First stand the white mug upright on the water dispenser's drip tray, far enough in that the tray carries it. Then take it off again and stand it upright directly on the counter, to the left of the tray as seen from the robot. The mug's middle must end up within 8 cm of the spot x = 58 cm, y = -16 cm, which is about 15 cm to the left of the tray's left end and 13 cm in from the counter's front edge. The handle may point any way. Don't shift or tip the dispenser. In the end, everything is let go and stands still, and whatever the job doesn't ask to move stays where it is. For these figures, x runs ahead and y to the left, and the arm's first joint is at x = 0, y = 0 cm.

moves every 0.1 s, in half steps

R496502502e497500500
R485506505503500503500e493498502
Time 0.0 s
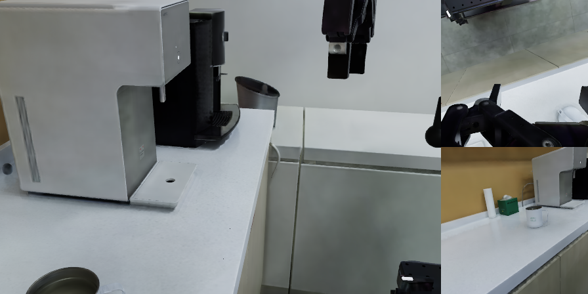C523 R540530368498599484454486413084e643462315

R469514510506500505500e483494504
R447524516510498507500e473490505
R429534518513498509500e461486510
R410544521515496511500e450484513
R395552523518496513500e440482515
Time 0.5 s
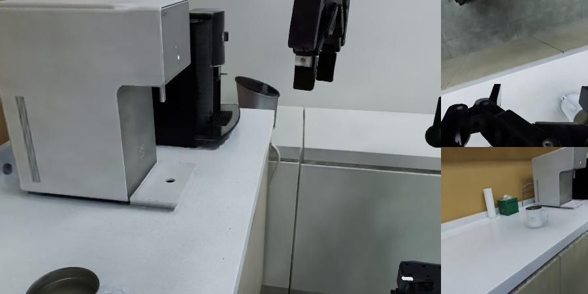C523 R529535371493599491455489411084e638461317

R383558523519496515500e433482517
R375564521521494519500e426482519
R369568515521494519500e420484519
R366572510521492522500e416488520
R364574503519492523500e412490522
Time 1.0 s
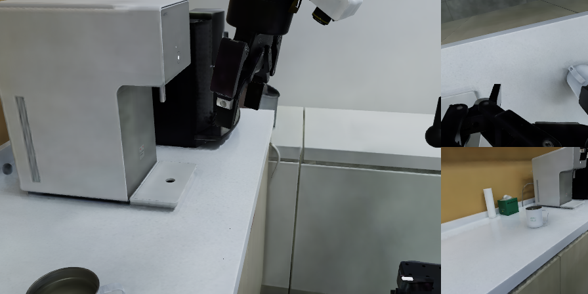C523 R506546375480598505460497408084e624458320

R364574497519490526500e409494522
R368574490518490528500e409498522
R373574481517490529500e407502521
R381572472514490529500e409506522
R391570465511490529500e410510521
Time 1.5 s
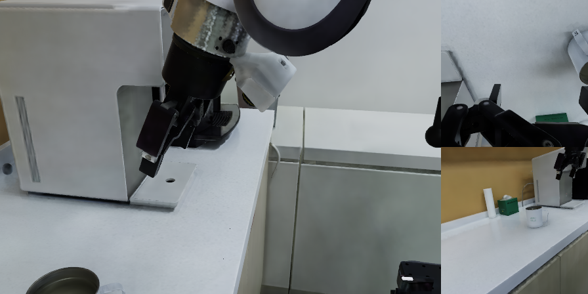C523 R482560373462592514468502405084e607458324

R401566460511490529500e413512521
R410562456508490529500e417516519
R422556452507490528500e421518517
R434550453505490527500e428520516
R444542454504492525500e435520514
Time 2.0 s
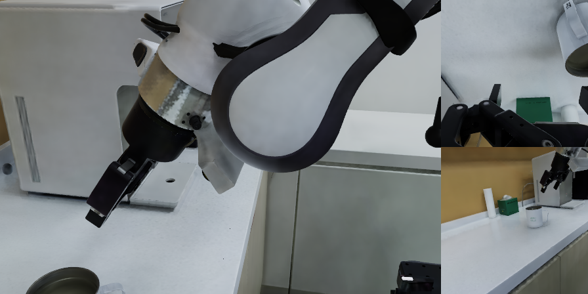C523 R466571364446582516475502403084e592461327

R454536455502492524500e442520512
R464530459502494521500e452518510
R473524467501496517500e461516507
R484516479502496513500e470512505
R491508489503498508500e483508504
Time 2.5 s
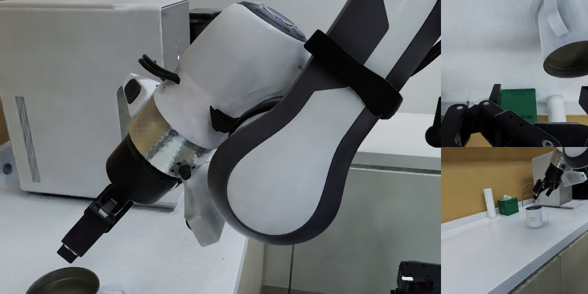C523 R460576357436576514478500402084e584464329

R496502496503498506500e492504500
R500498497
R500496497
R501496499
R503496500
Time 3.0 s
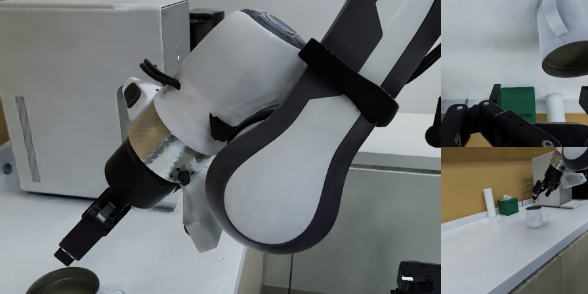C523 R459577357435575515478500402084e582464329

R503498500
hold
hold
hold
hold
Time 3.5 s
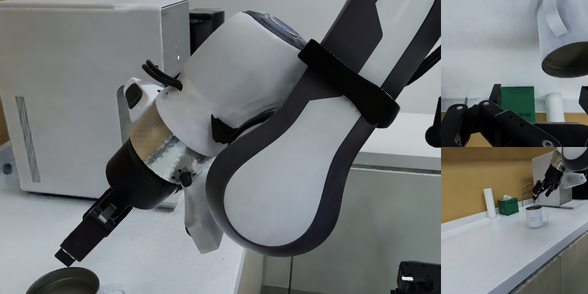C523 R459577356435574515479501402084e582464329

hold
R496520496500500500460
R491536495500498500460
R487548491500498500460
R484552491500498500470
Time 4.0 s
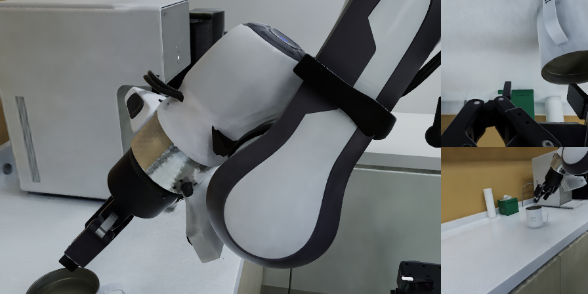C523 R460580356435574515479501402058e580465330

R481548491499498501479
R480540492499498501489
R477532495
R476524497
R473520497
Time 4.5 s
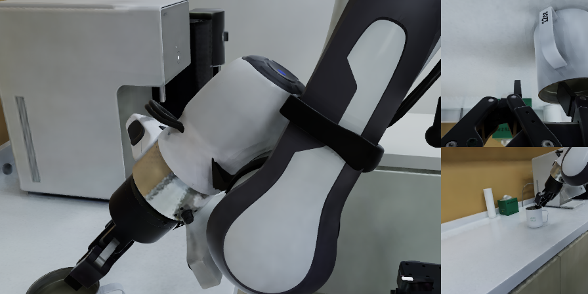C523 R459587355435574514480501402042e575468331

R474520495
R474522495
R477518495
R479512497
R479508499
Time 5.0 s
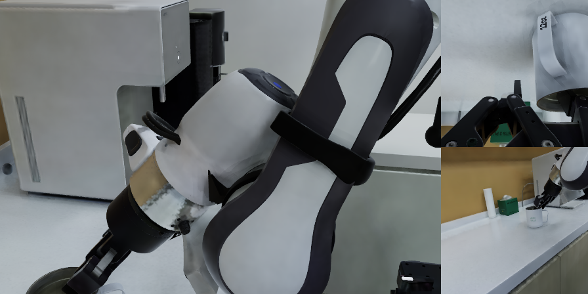C523 R458590354434574514480500402042e572470332

R480504501
R482502499
R482502499
R484504499
R490504502
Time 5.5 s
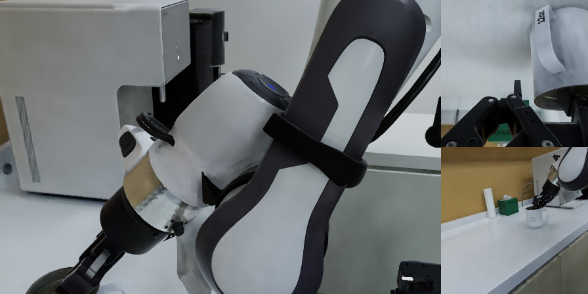C523 R456590353434574513481500402042e571470332

R494504503
R499502504
hold
hold
hold
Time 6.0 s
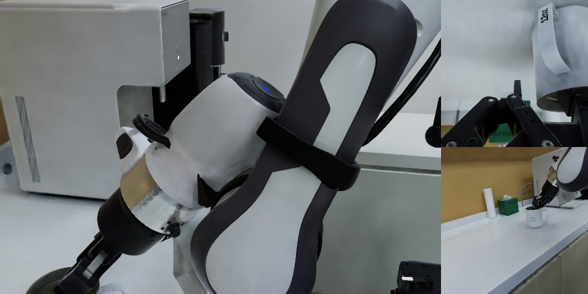C523 R456590354434574514480500402042e570471332

hold
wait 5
R503498500500500500460
R503498500500500500460
R503498500500500500460
R503498500500500500470
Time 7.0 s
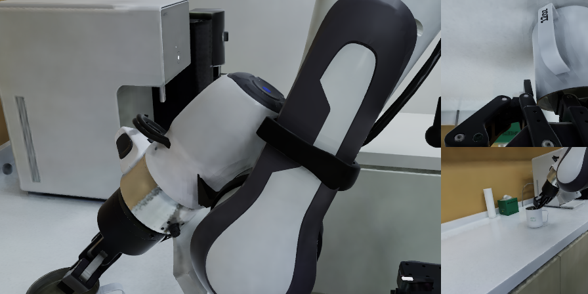C523 R456590354434574514480500402016e570471332

R503498500500500500479
R503498500500500500489
R503498500500500500490
R503498500500500500490
R503498500500500500490
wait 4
R503480503500502500490
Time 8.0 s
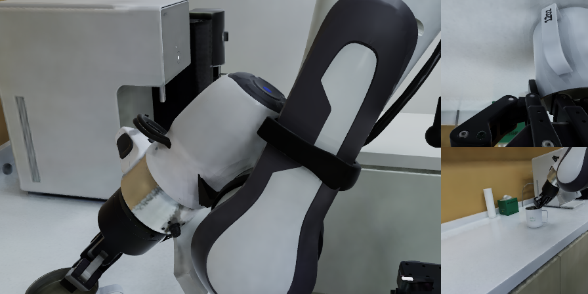C523 R456590354434574514480500402010e571471332

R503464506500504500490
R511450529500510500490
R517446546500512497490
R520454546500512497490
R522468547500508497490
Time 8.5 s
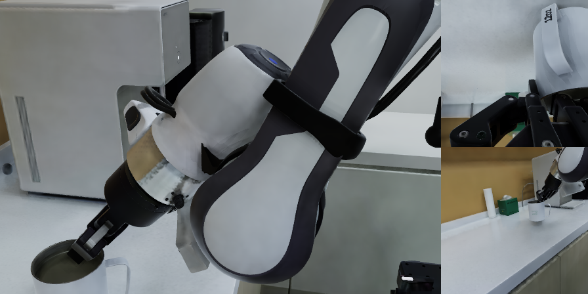C523 R458583361434573518474501403009e576468331

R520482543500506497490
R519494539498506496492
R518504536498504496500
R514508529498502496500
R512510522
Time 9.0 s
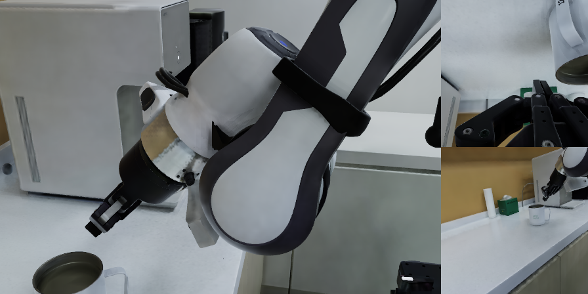C523 R461580368435573521471501404000e579466332

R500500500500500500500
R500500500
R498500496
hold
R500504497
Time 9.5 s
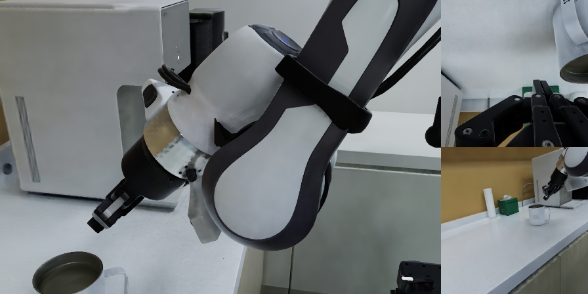C523 R461579369434572521471502404000e579466332

R500506497
R500506497
R499506499500500500540
R499504499500500500540
R499504499500500500540
R497504500500500500531
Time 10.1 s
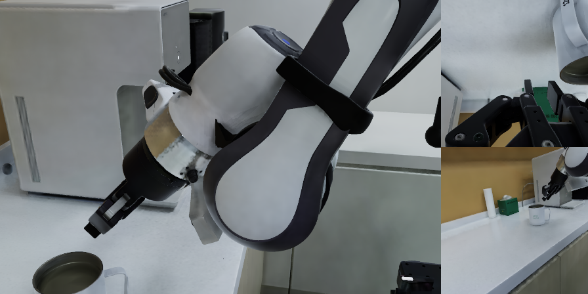C523 R461579369435573521471502404020e579466332

R497504500500500500522
R497502500500500500513
R497502500500500500505
R497502500
R497502500
R497502500
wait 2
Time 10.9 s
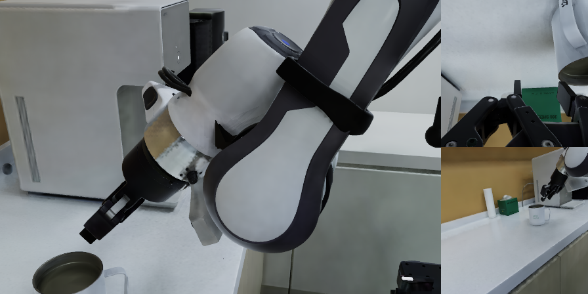C523 R461580369435573521471502404042e579466332

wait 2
R491504478499496499500
R484508455497490497500
R484508455496490496500
R482520464496492496500
R481530480497494497500
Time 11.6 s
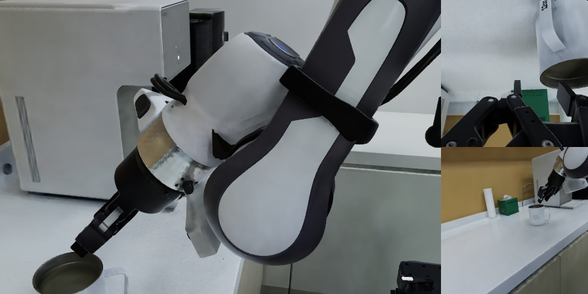C523 R460581363434573518474501403042e578467332

R480536489
R478536491
R479526494
R480520495
R481516497
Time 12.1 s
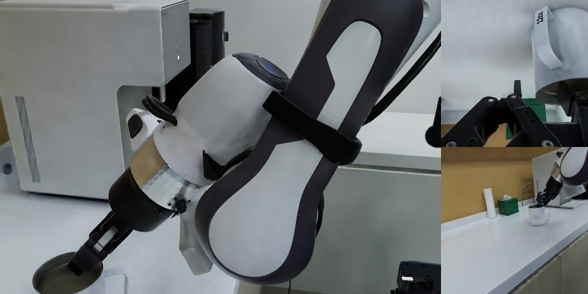C523 R458587362436575517475500403042e573469333

R483514501
R483514501
R483516501
R486512501
R487506502
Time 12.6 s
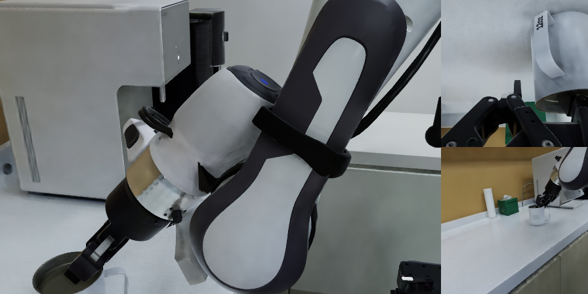C523 R457590361435575516475500403042e571471334

R490502502
R490498502
R492496500
R492496500
R493498502
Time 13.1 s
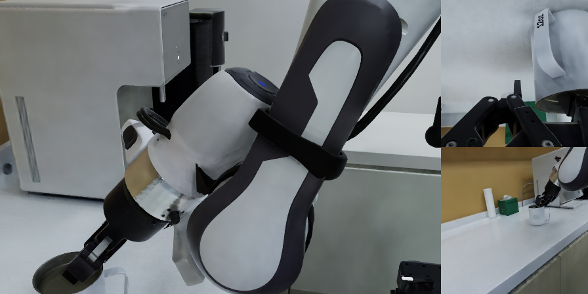C523 R456591362435574516475500403042e570472334

R494500500
hold
hold
hold
hold
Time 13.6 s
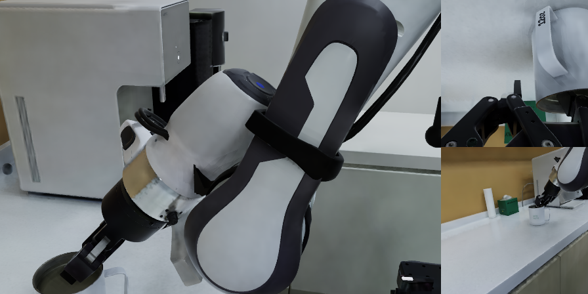C523 R455591362435574516476500403042e570472334

hold
hold
R501498501499500499460
R501498501499500499460
R503498503499500499460
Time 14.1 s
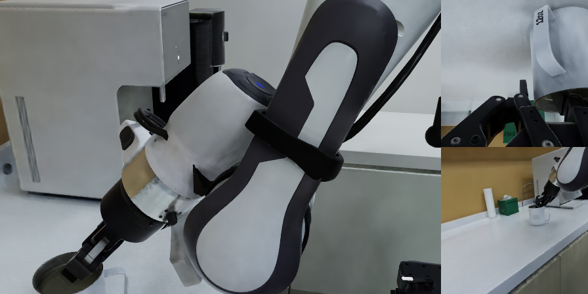C523 R455590361435574516476500403025e570472334

R503500503500500497470
R503500503500500497479
R503500500500500497489
R503500500500500497490
R503500500500500497490
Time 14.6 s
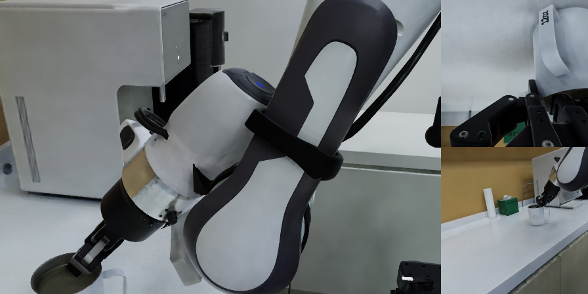C523 R455590362435574516476500403010e570472335

R503500500500500497490
hold
R504500501
R506500500
R506500500
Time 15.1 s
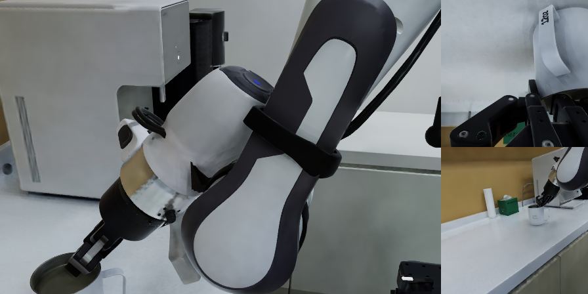C523 R455590362435575516476500403010e570472334

R504486501500502500490
R506474503500504500490
R509456517501508501490
R512442528500510503490
R516444533502510504490
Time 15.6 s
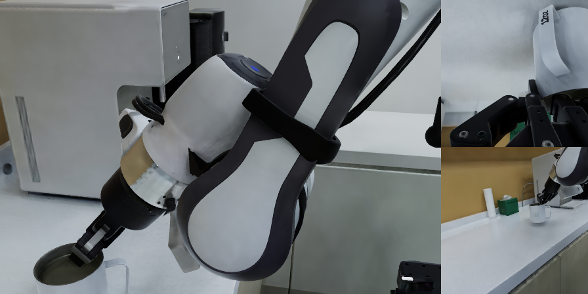C523 R456587365437575518473501404010e572470333

R518454536502508504490
R521468533500506503490
R519478526
R518482522500504503490
R512482516
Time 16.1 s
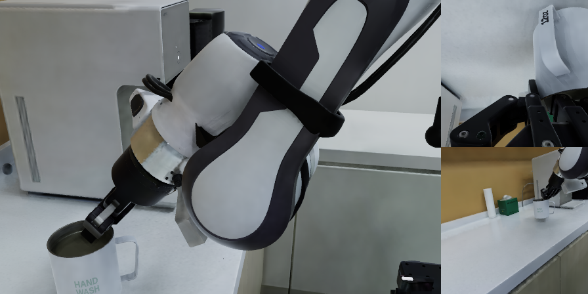C523 R458584371438576521469501405010e576468334

R510482512
R509482511
R509482511500502503490
R509482505
R506482500
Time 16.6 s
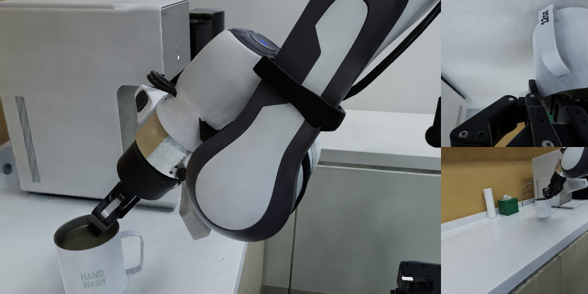C523 R459583374438576521469501405010e577468334

R504484496
R504484496
R506486497
R503486497
R503486497
R503488497
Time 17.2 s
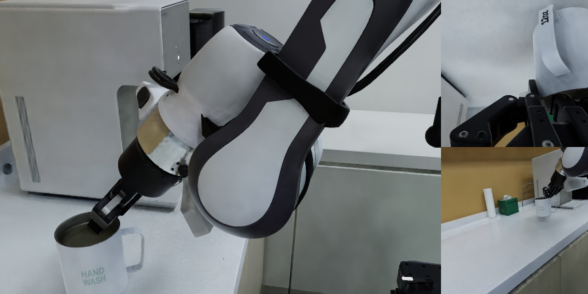C523 R460582374438576521469501405010e577467334

R501494499
hold
hold
hold
R496500502
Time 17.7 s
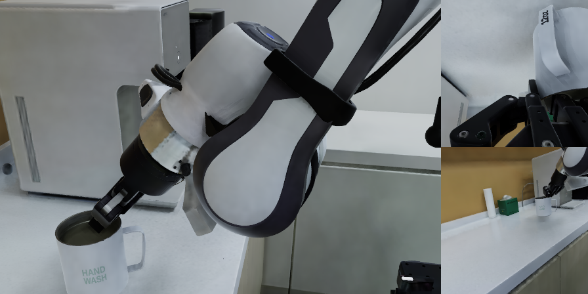C523 R461581373438575521468501405010e578467334

R496500502
R496502502
R497502500
R497504500
R497504500
R497504500
R508504529500504500490
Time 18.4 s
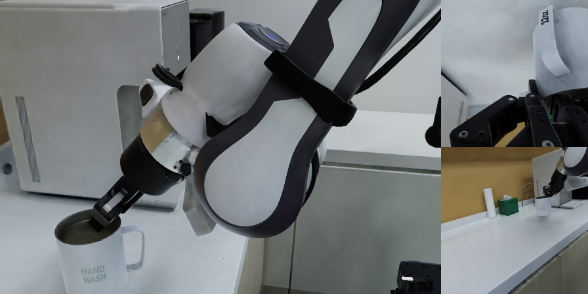C523 R460581373437575522468500405010e578467334

R519504559500510500490
R519502556501510501490
R524502568501512501490
R527502571500512500490
R532502581500514500490
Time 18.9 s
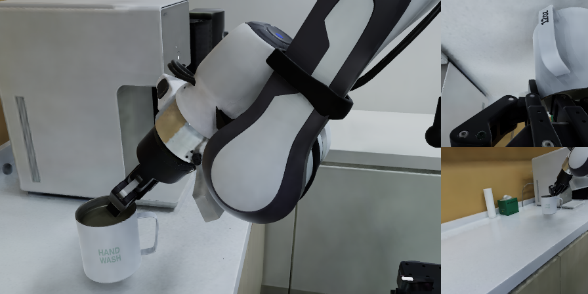C523 R465581385438574526461501408010e579467337

R535502589500516500490
R535502592500518500490
R532502589500516500490
R529500589500516500490
R528500594500516500490
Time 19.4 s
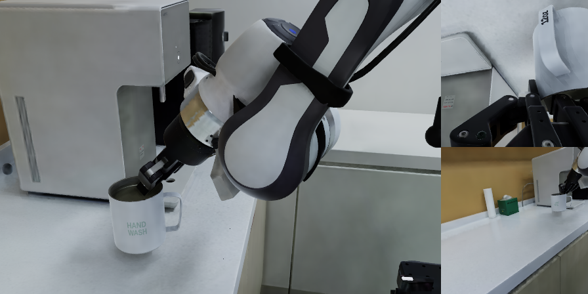C523 R473582402442575533452501412010e581467341

R525500597500518500490
R524500598500518500490
R521500598500516500490
R520502600500516500490
R514502603499516499490
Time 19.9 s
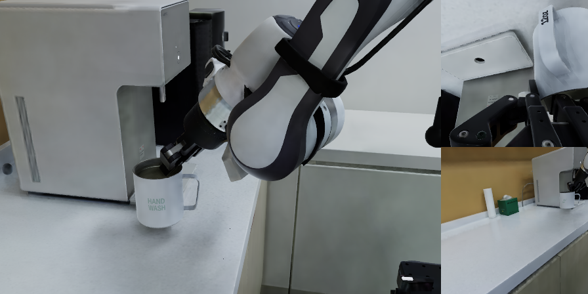C523 R480581419445574539442501418010e582468346

R510504604499516499490
R504506605497516497490
R497508606497514497490
R490508602497512497490
R485508595497510497490
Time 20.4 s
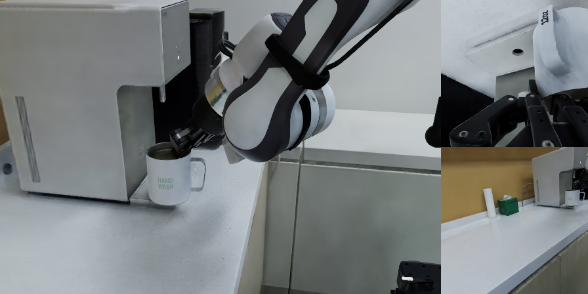C523 R483581437448573545435500424010e580472352

R484508570497508497490
R481508559497506494490
R481508550497504494490
R481506547497504494490
R483506542
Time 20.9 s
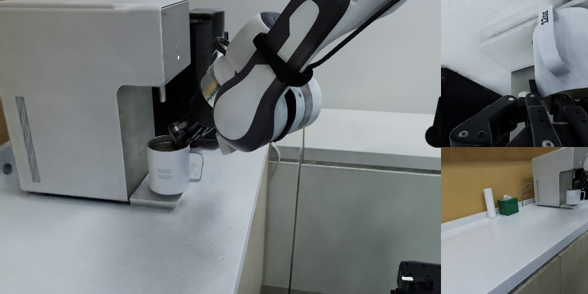C523 R481582446450573546432500426010e578475356

R486510536
R488512530
R490514529497502497490
R491514524
R492516520
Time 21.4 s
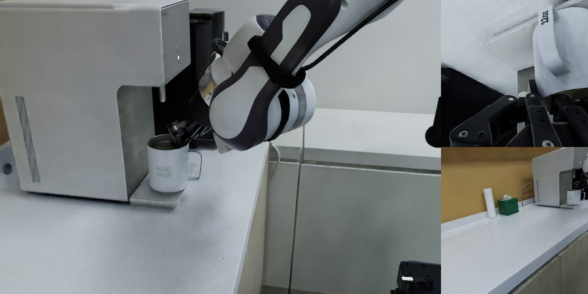C523 R481583450451573547431500427010e577477359

R491520516
R489516512
R489512509
R489512506
R490512505
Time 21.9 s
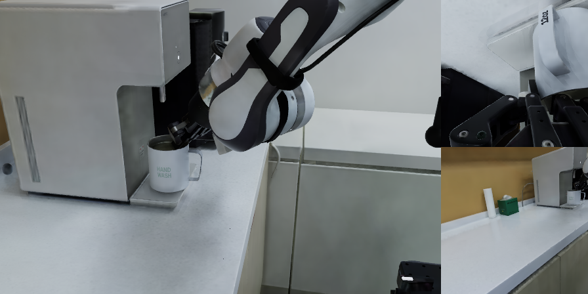C523 R481584452451573547431500428010e576478360

R490512505
R494512503
R497512500
R499512499
R501512499
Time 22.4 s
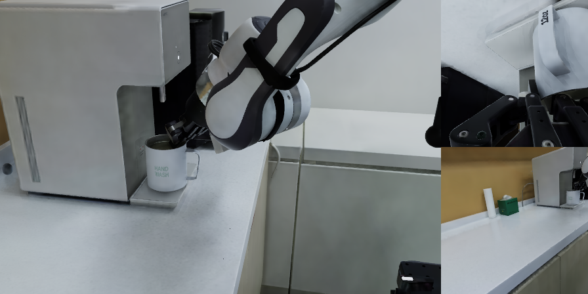C523 R480584452451573547431500428010e576479360

R503512497
R503512497
R503512497
R503512497
R503512497
R503510497
R503510497500500497532
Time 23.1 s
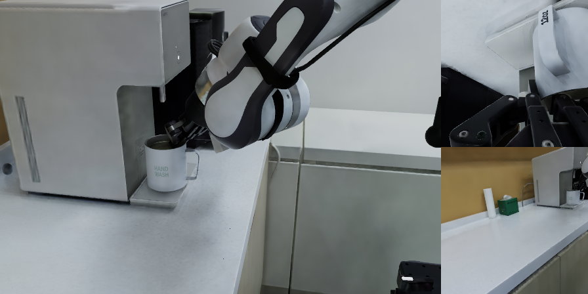C523 R479584452451574547431500428010e576479360

R503510497500500497532
R503510497500500497531
R500498500501500499522
R502486504503502500513
R502482504503502500505
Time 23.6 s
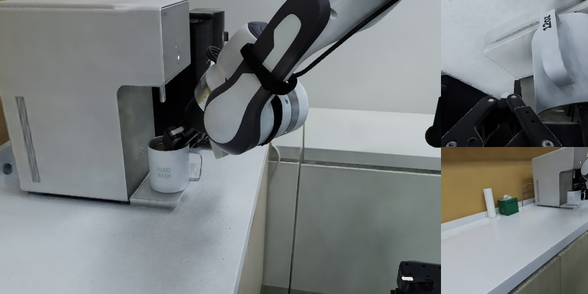C523 R480588452453575546431501427042e575480361

R500482500
R499484499
R500486497
R503488497
R504492498
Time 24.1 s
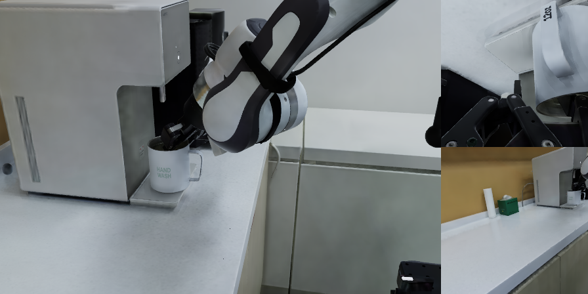C523 R479586452452574547431502427042e574479360

R506498497
R504502496
R504504496
R504504496
R504502496
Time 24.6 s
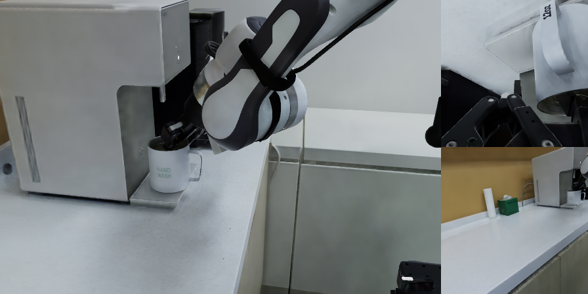C523 R479586452453575547431501428042e574479359

R504502496
hold
hold
hold
hold
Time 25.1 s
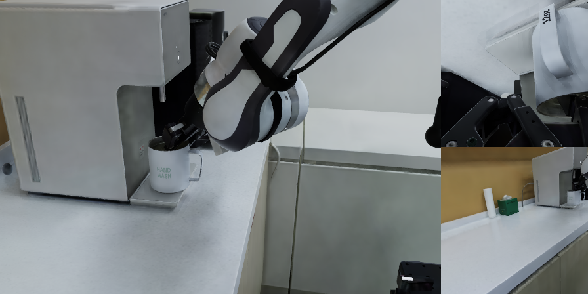C523 R480586452453575547431501428042e575479359

hold
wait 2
R499500501500500503460
R499500501500500503460
R499500501500500503461
R499500501501500501470
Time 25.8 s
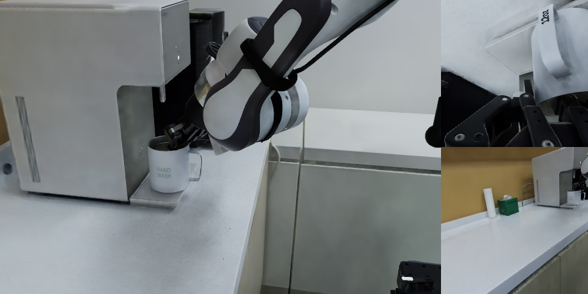C523 R480586452453575546431501428016e575479359

R499500501501500501480
R499500501501500501488
R499500501501500501488
R499500501501500501488
hold
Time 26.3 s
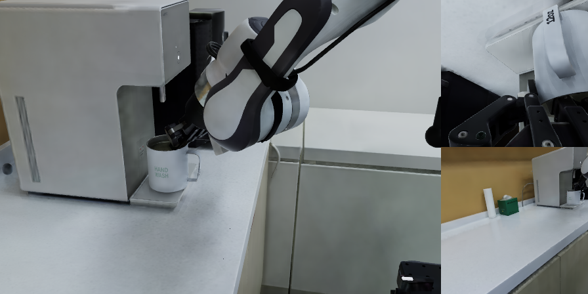C523 R480585452452575547431501428012e575479359

hold
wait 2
R500486494
R504470487
R504470487
R504472487
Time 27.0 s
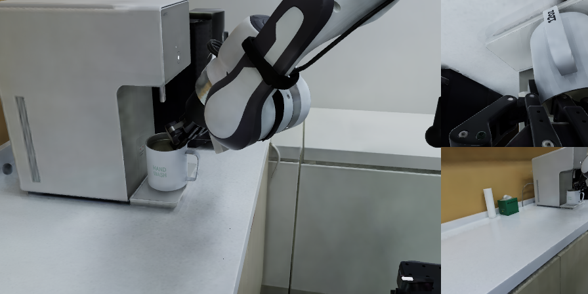C523 R480584451452574547431501428011e575478359

R502480489499498499489
R501484490499498499490
R501486493499500499490
R503490497
R504496498
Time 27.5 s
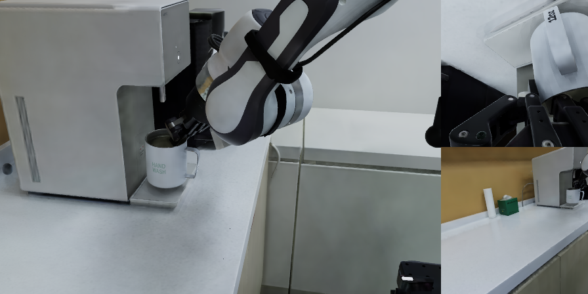C523 R480582450452574547431500428010e576476357

hold
hold
hold
hold
hold
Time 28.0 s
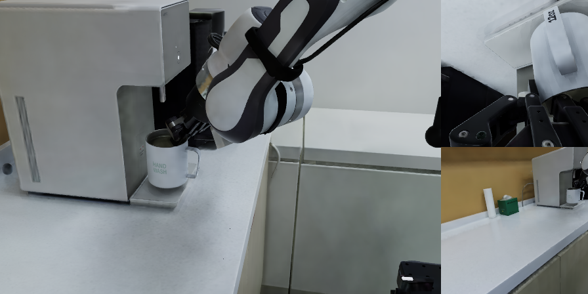C523 R481582450452575546431501428010e577476357

hold
hold
hold
hold
R502500472500496500490
R506500443500492500490
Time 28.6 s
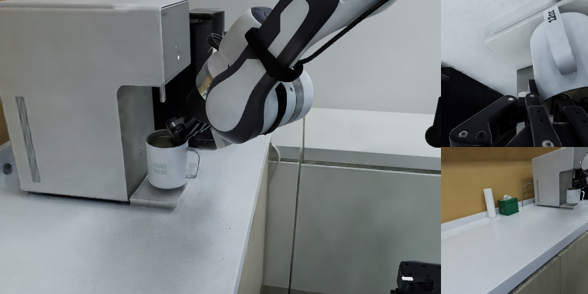C523 R481582450452575546431501428010e577476357

R506500443500492500490
R510494425501488501490
R512488416503486503490
R513488406504484504490
R514488399504482504490
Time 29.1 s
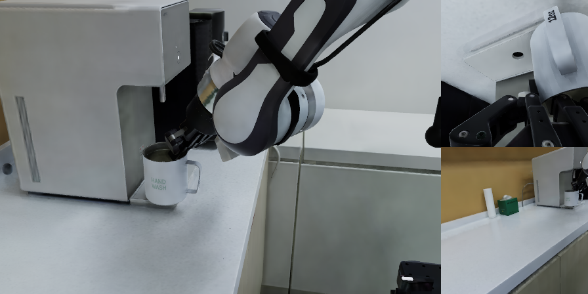C523 R481583437451576542434499425010e579473353

R516488397506482503490
R514486399506482503490
R511486399507482501490
R507484398507480501490
R503484397507480504490
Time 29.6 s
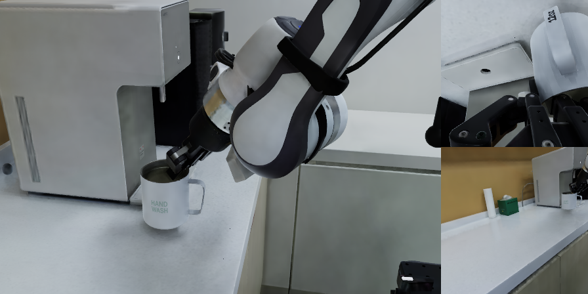C523 R482584416447576537442499419010e583468346

R500492402507480504490
R499498412507482504490
R498502425506484503490
R498498443506486503490
R497502462507490504490
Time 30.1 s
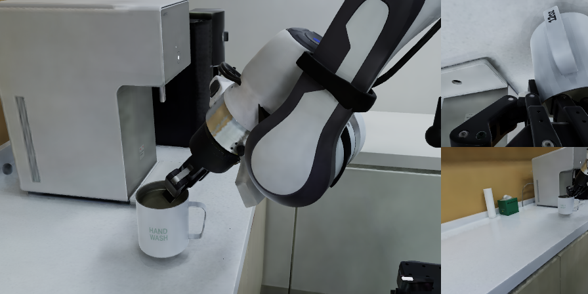C523 R483586401445577533448499414010e584466342

R496504475506492505490
R496508480506494505490
R494510486506496505490
R491508489506496505490
R488510495506496505490
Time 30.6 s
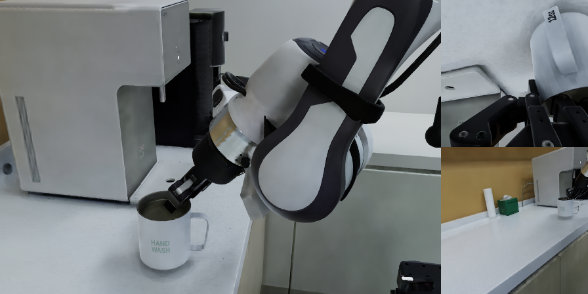C523 R483589397444577532449499414010e583466341

R487512499506496505490
R489514503506496505490
R489514503507496504490
R487508505507496504490
R487502505506496505490
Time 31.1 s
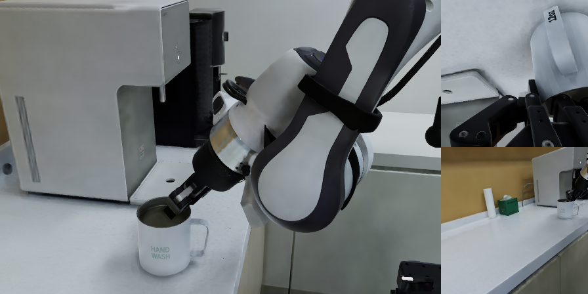C523 R483591397444576532450499414010e581467342

R489504503504496504490
R489504503504498504490
R489504503504498504490
R490504505
R492504503
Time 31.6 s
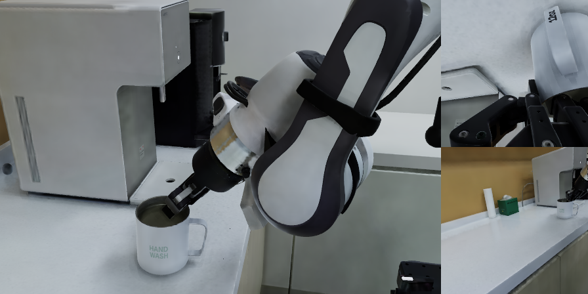C523 R483591397442574533450500413010e580468343

R493506502
R494506500
R496506502
R497506500
R499506499
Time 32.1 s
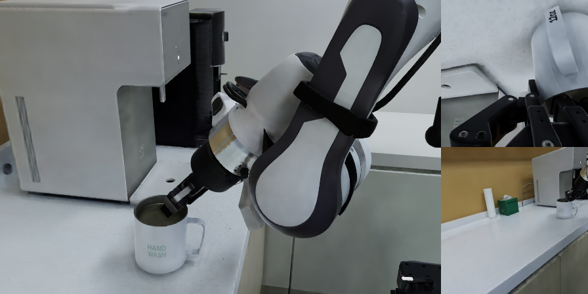C523 R482590398442574534451500413010e580468343

R500506497
R501506496
R501506496
R501506496
R501506496
R501506496499498499532
R503506497499498499532
R503506497499498499531
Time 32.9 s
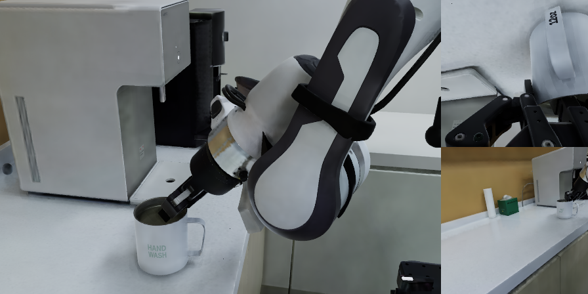C523 R482592397442575533451500413024e579469343

R501496501500500500522
R502488507501500501513
R502484507501500501505
R502484507
R500484506
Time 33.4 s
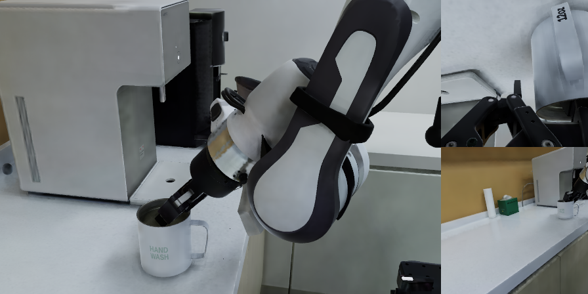C523 R482593397442575533451500413042e579469344

R500486503
R501490499
R503494497
R504498496
R504502496
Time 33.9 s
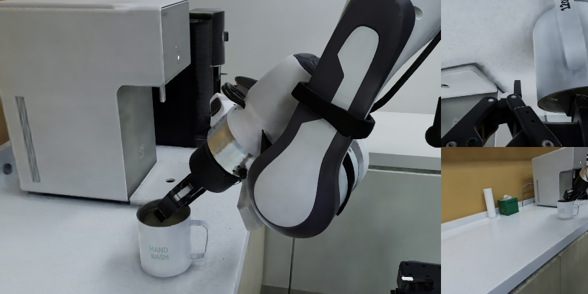C523 R481591398441574533451501413042e580468343

R514480491
R521456486
R535422480
R546396474
R551390471
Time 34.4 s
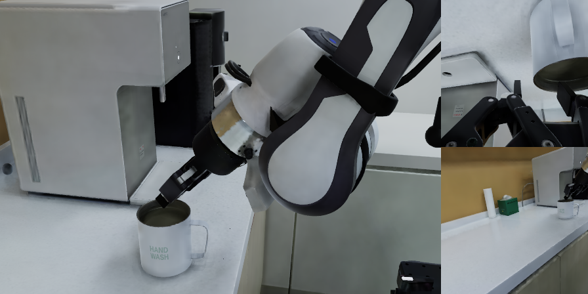C523 R483581396441574532453501412042e587464339

R554392471
R544428478
R532460486
R518486489
R505502488
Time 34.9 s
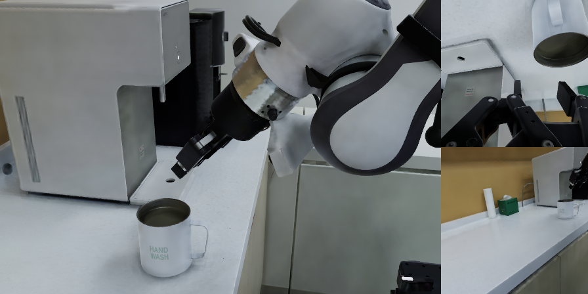C523 R490569394442574534452502412042e600459329

R497506489
R494504492
R493502493
R494502497
hold
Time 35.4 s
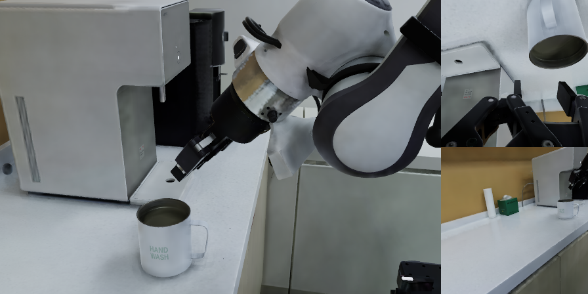C523 R490570393442575533451501413042e601459329

hold
hold
hold
hold
hold
R496498502
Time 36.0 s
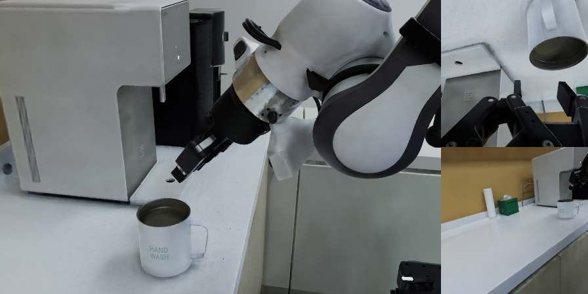C523 R490570393442575533451500413042e600459329

R496498502
R496496502
R496496502
R496496502
R497498500
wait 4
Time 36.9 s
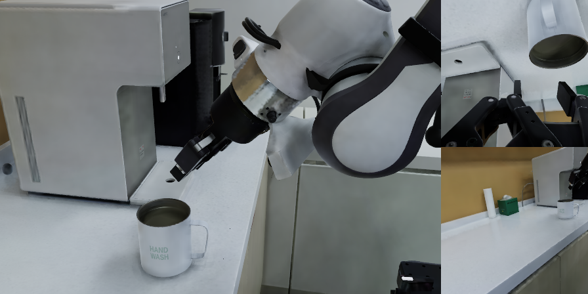C523 R490570393442574533451500413042e600459329

hold
hold
hold
hold
hold
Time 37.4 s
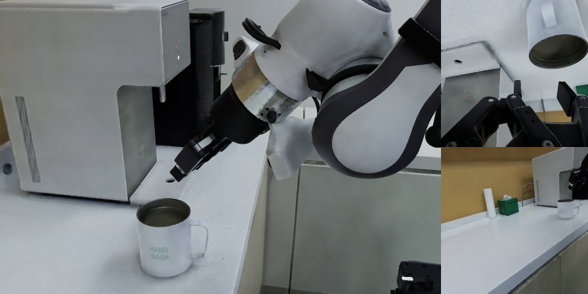C523 R489570393442574533451500413042e600459329

done
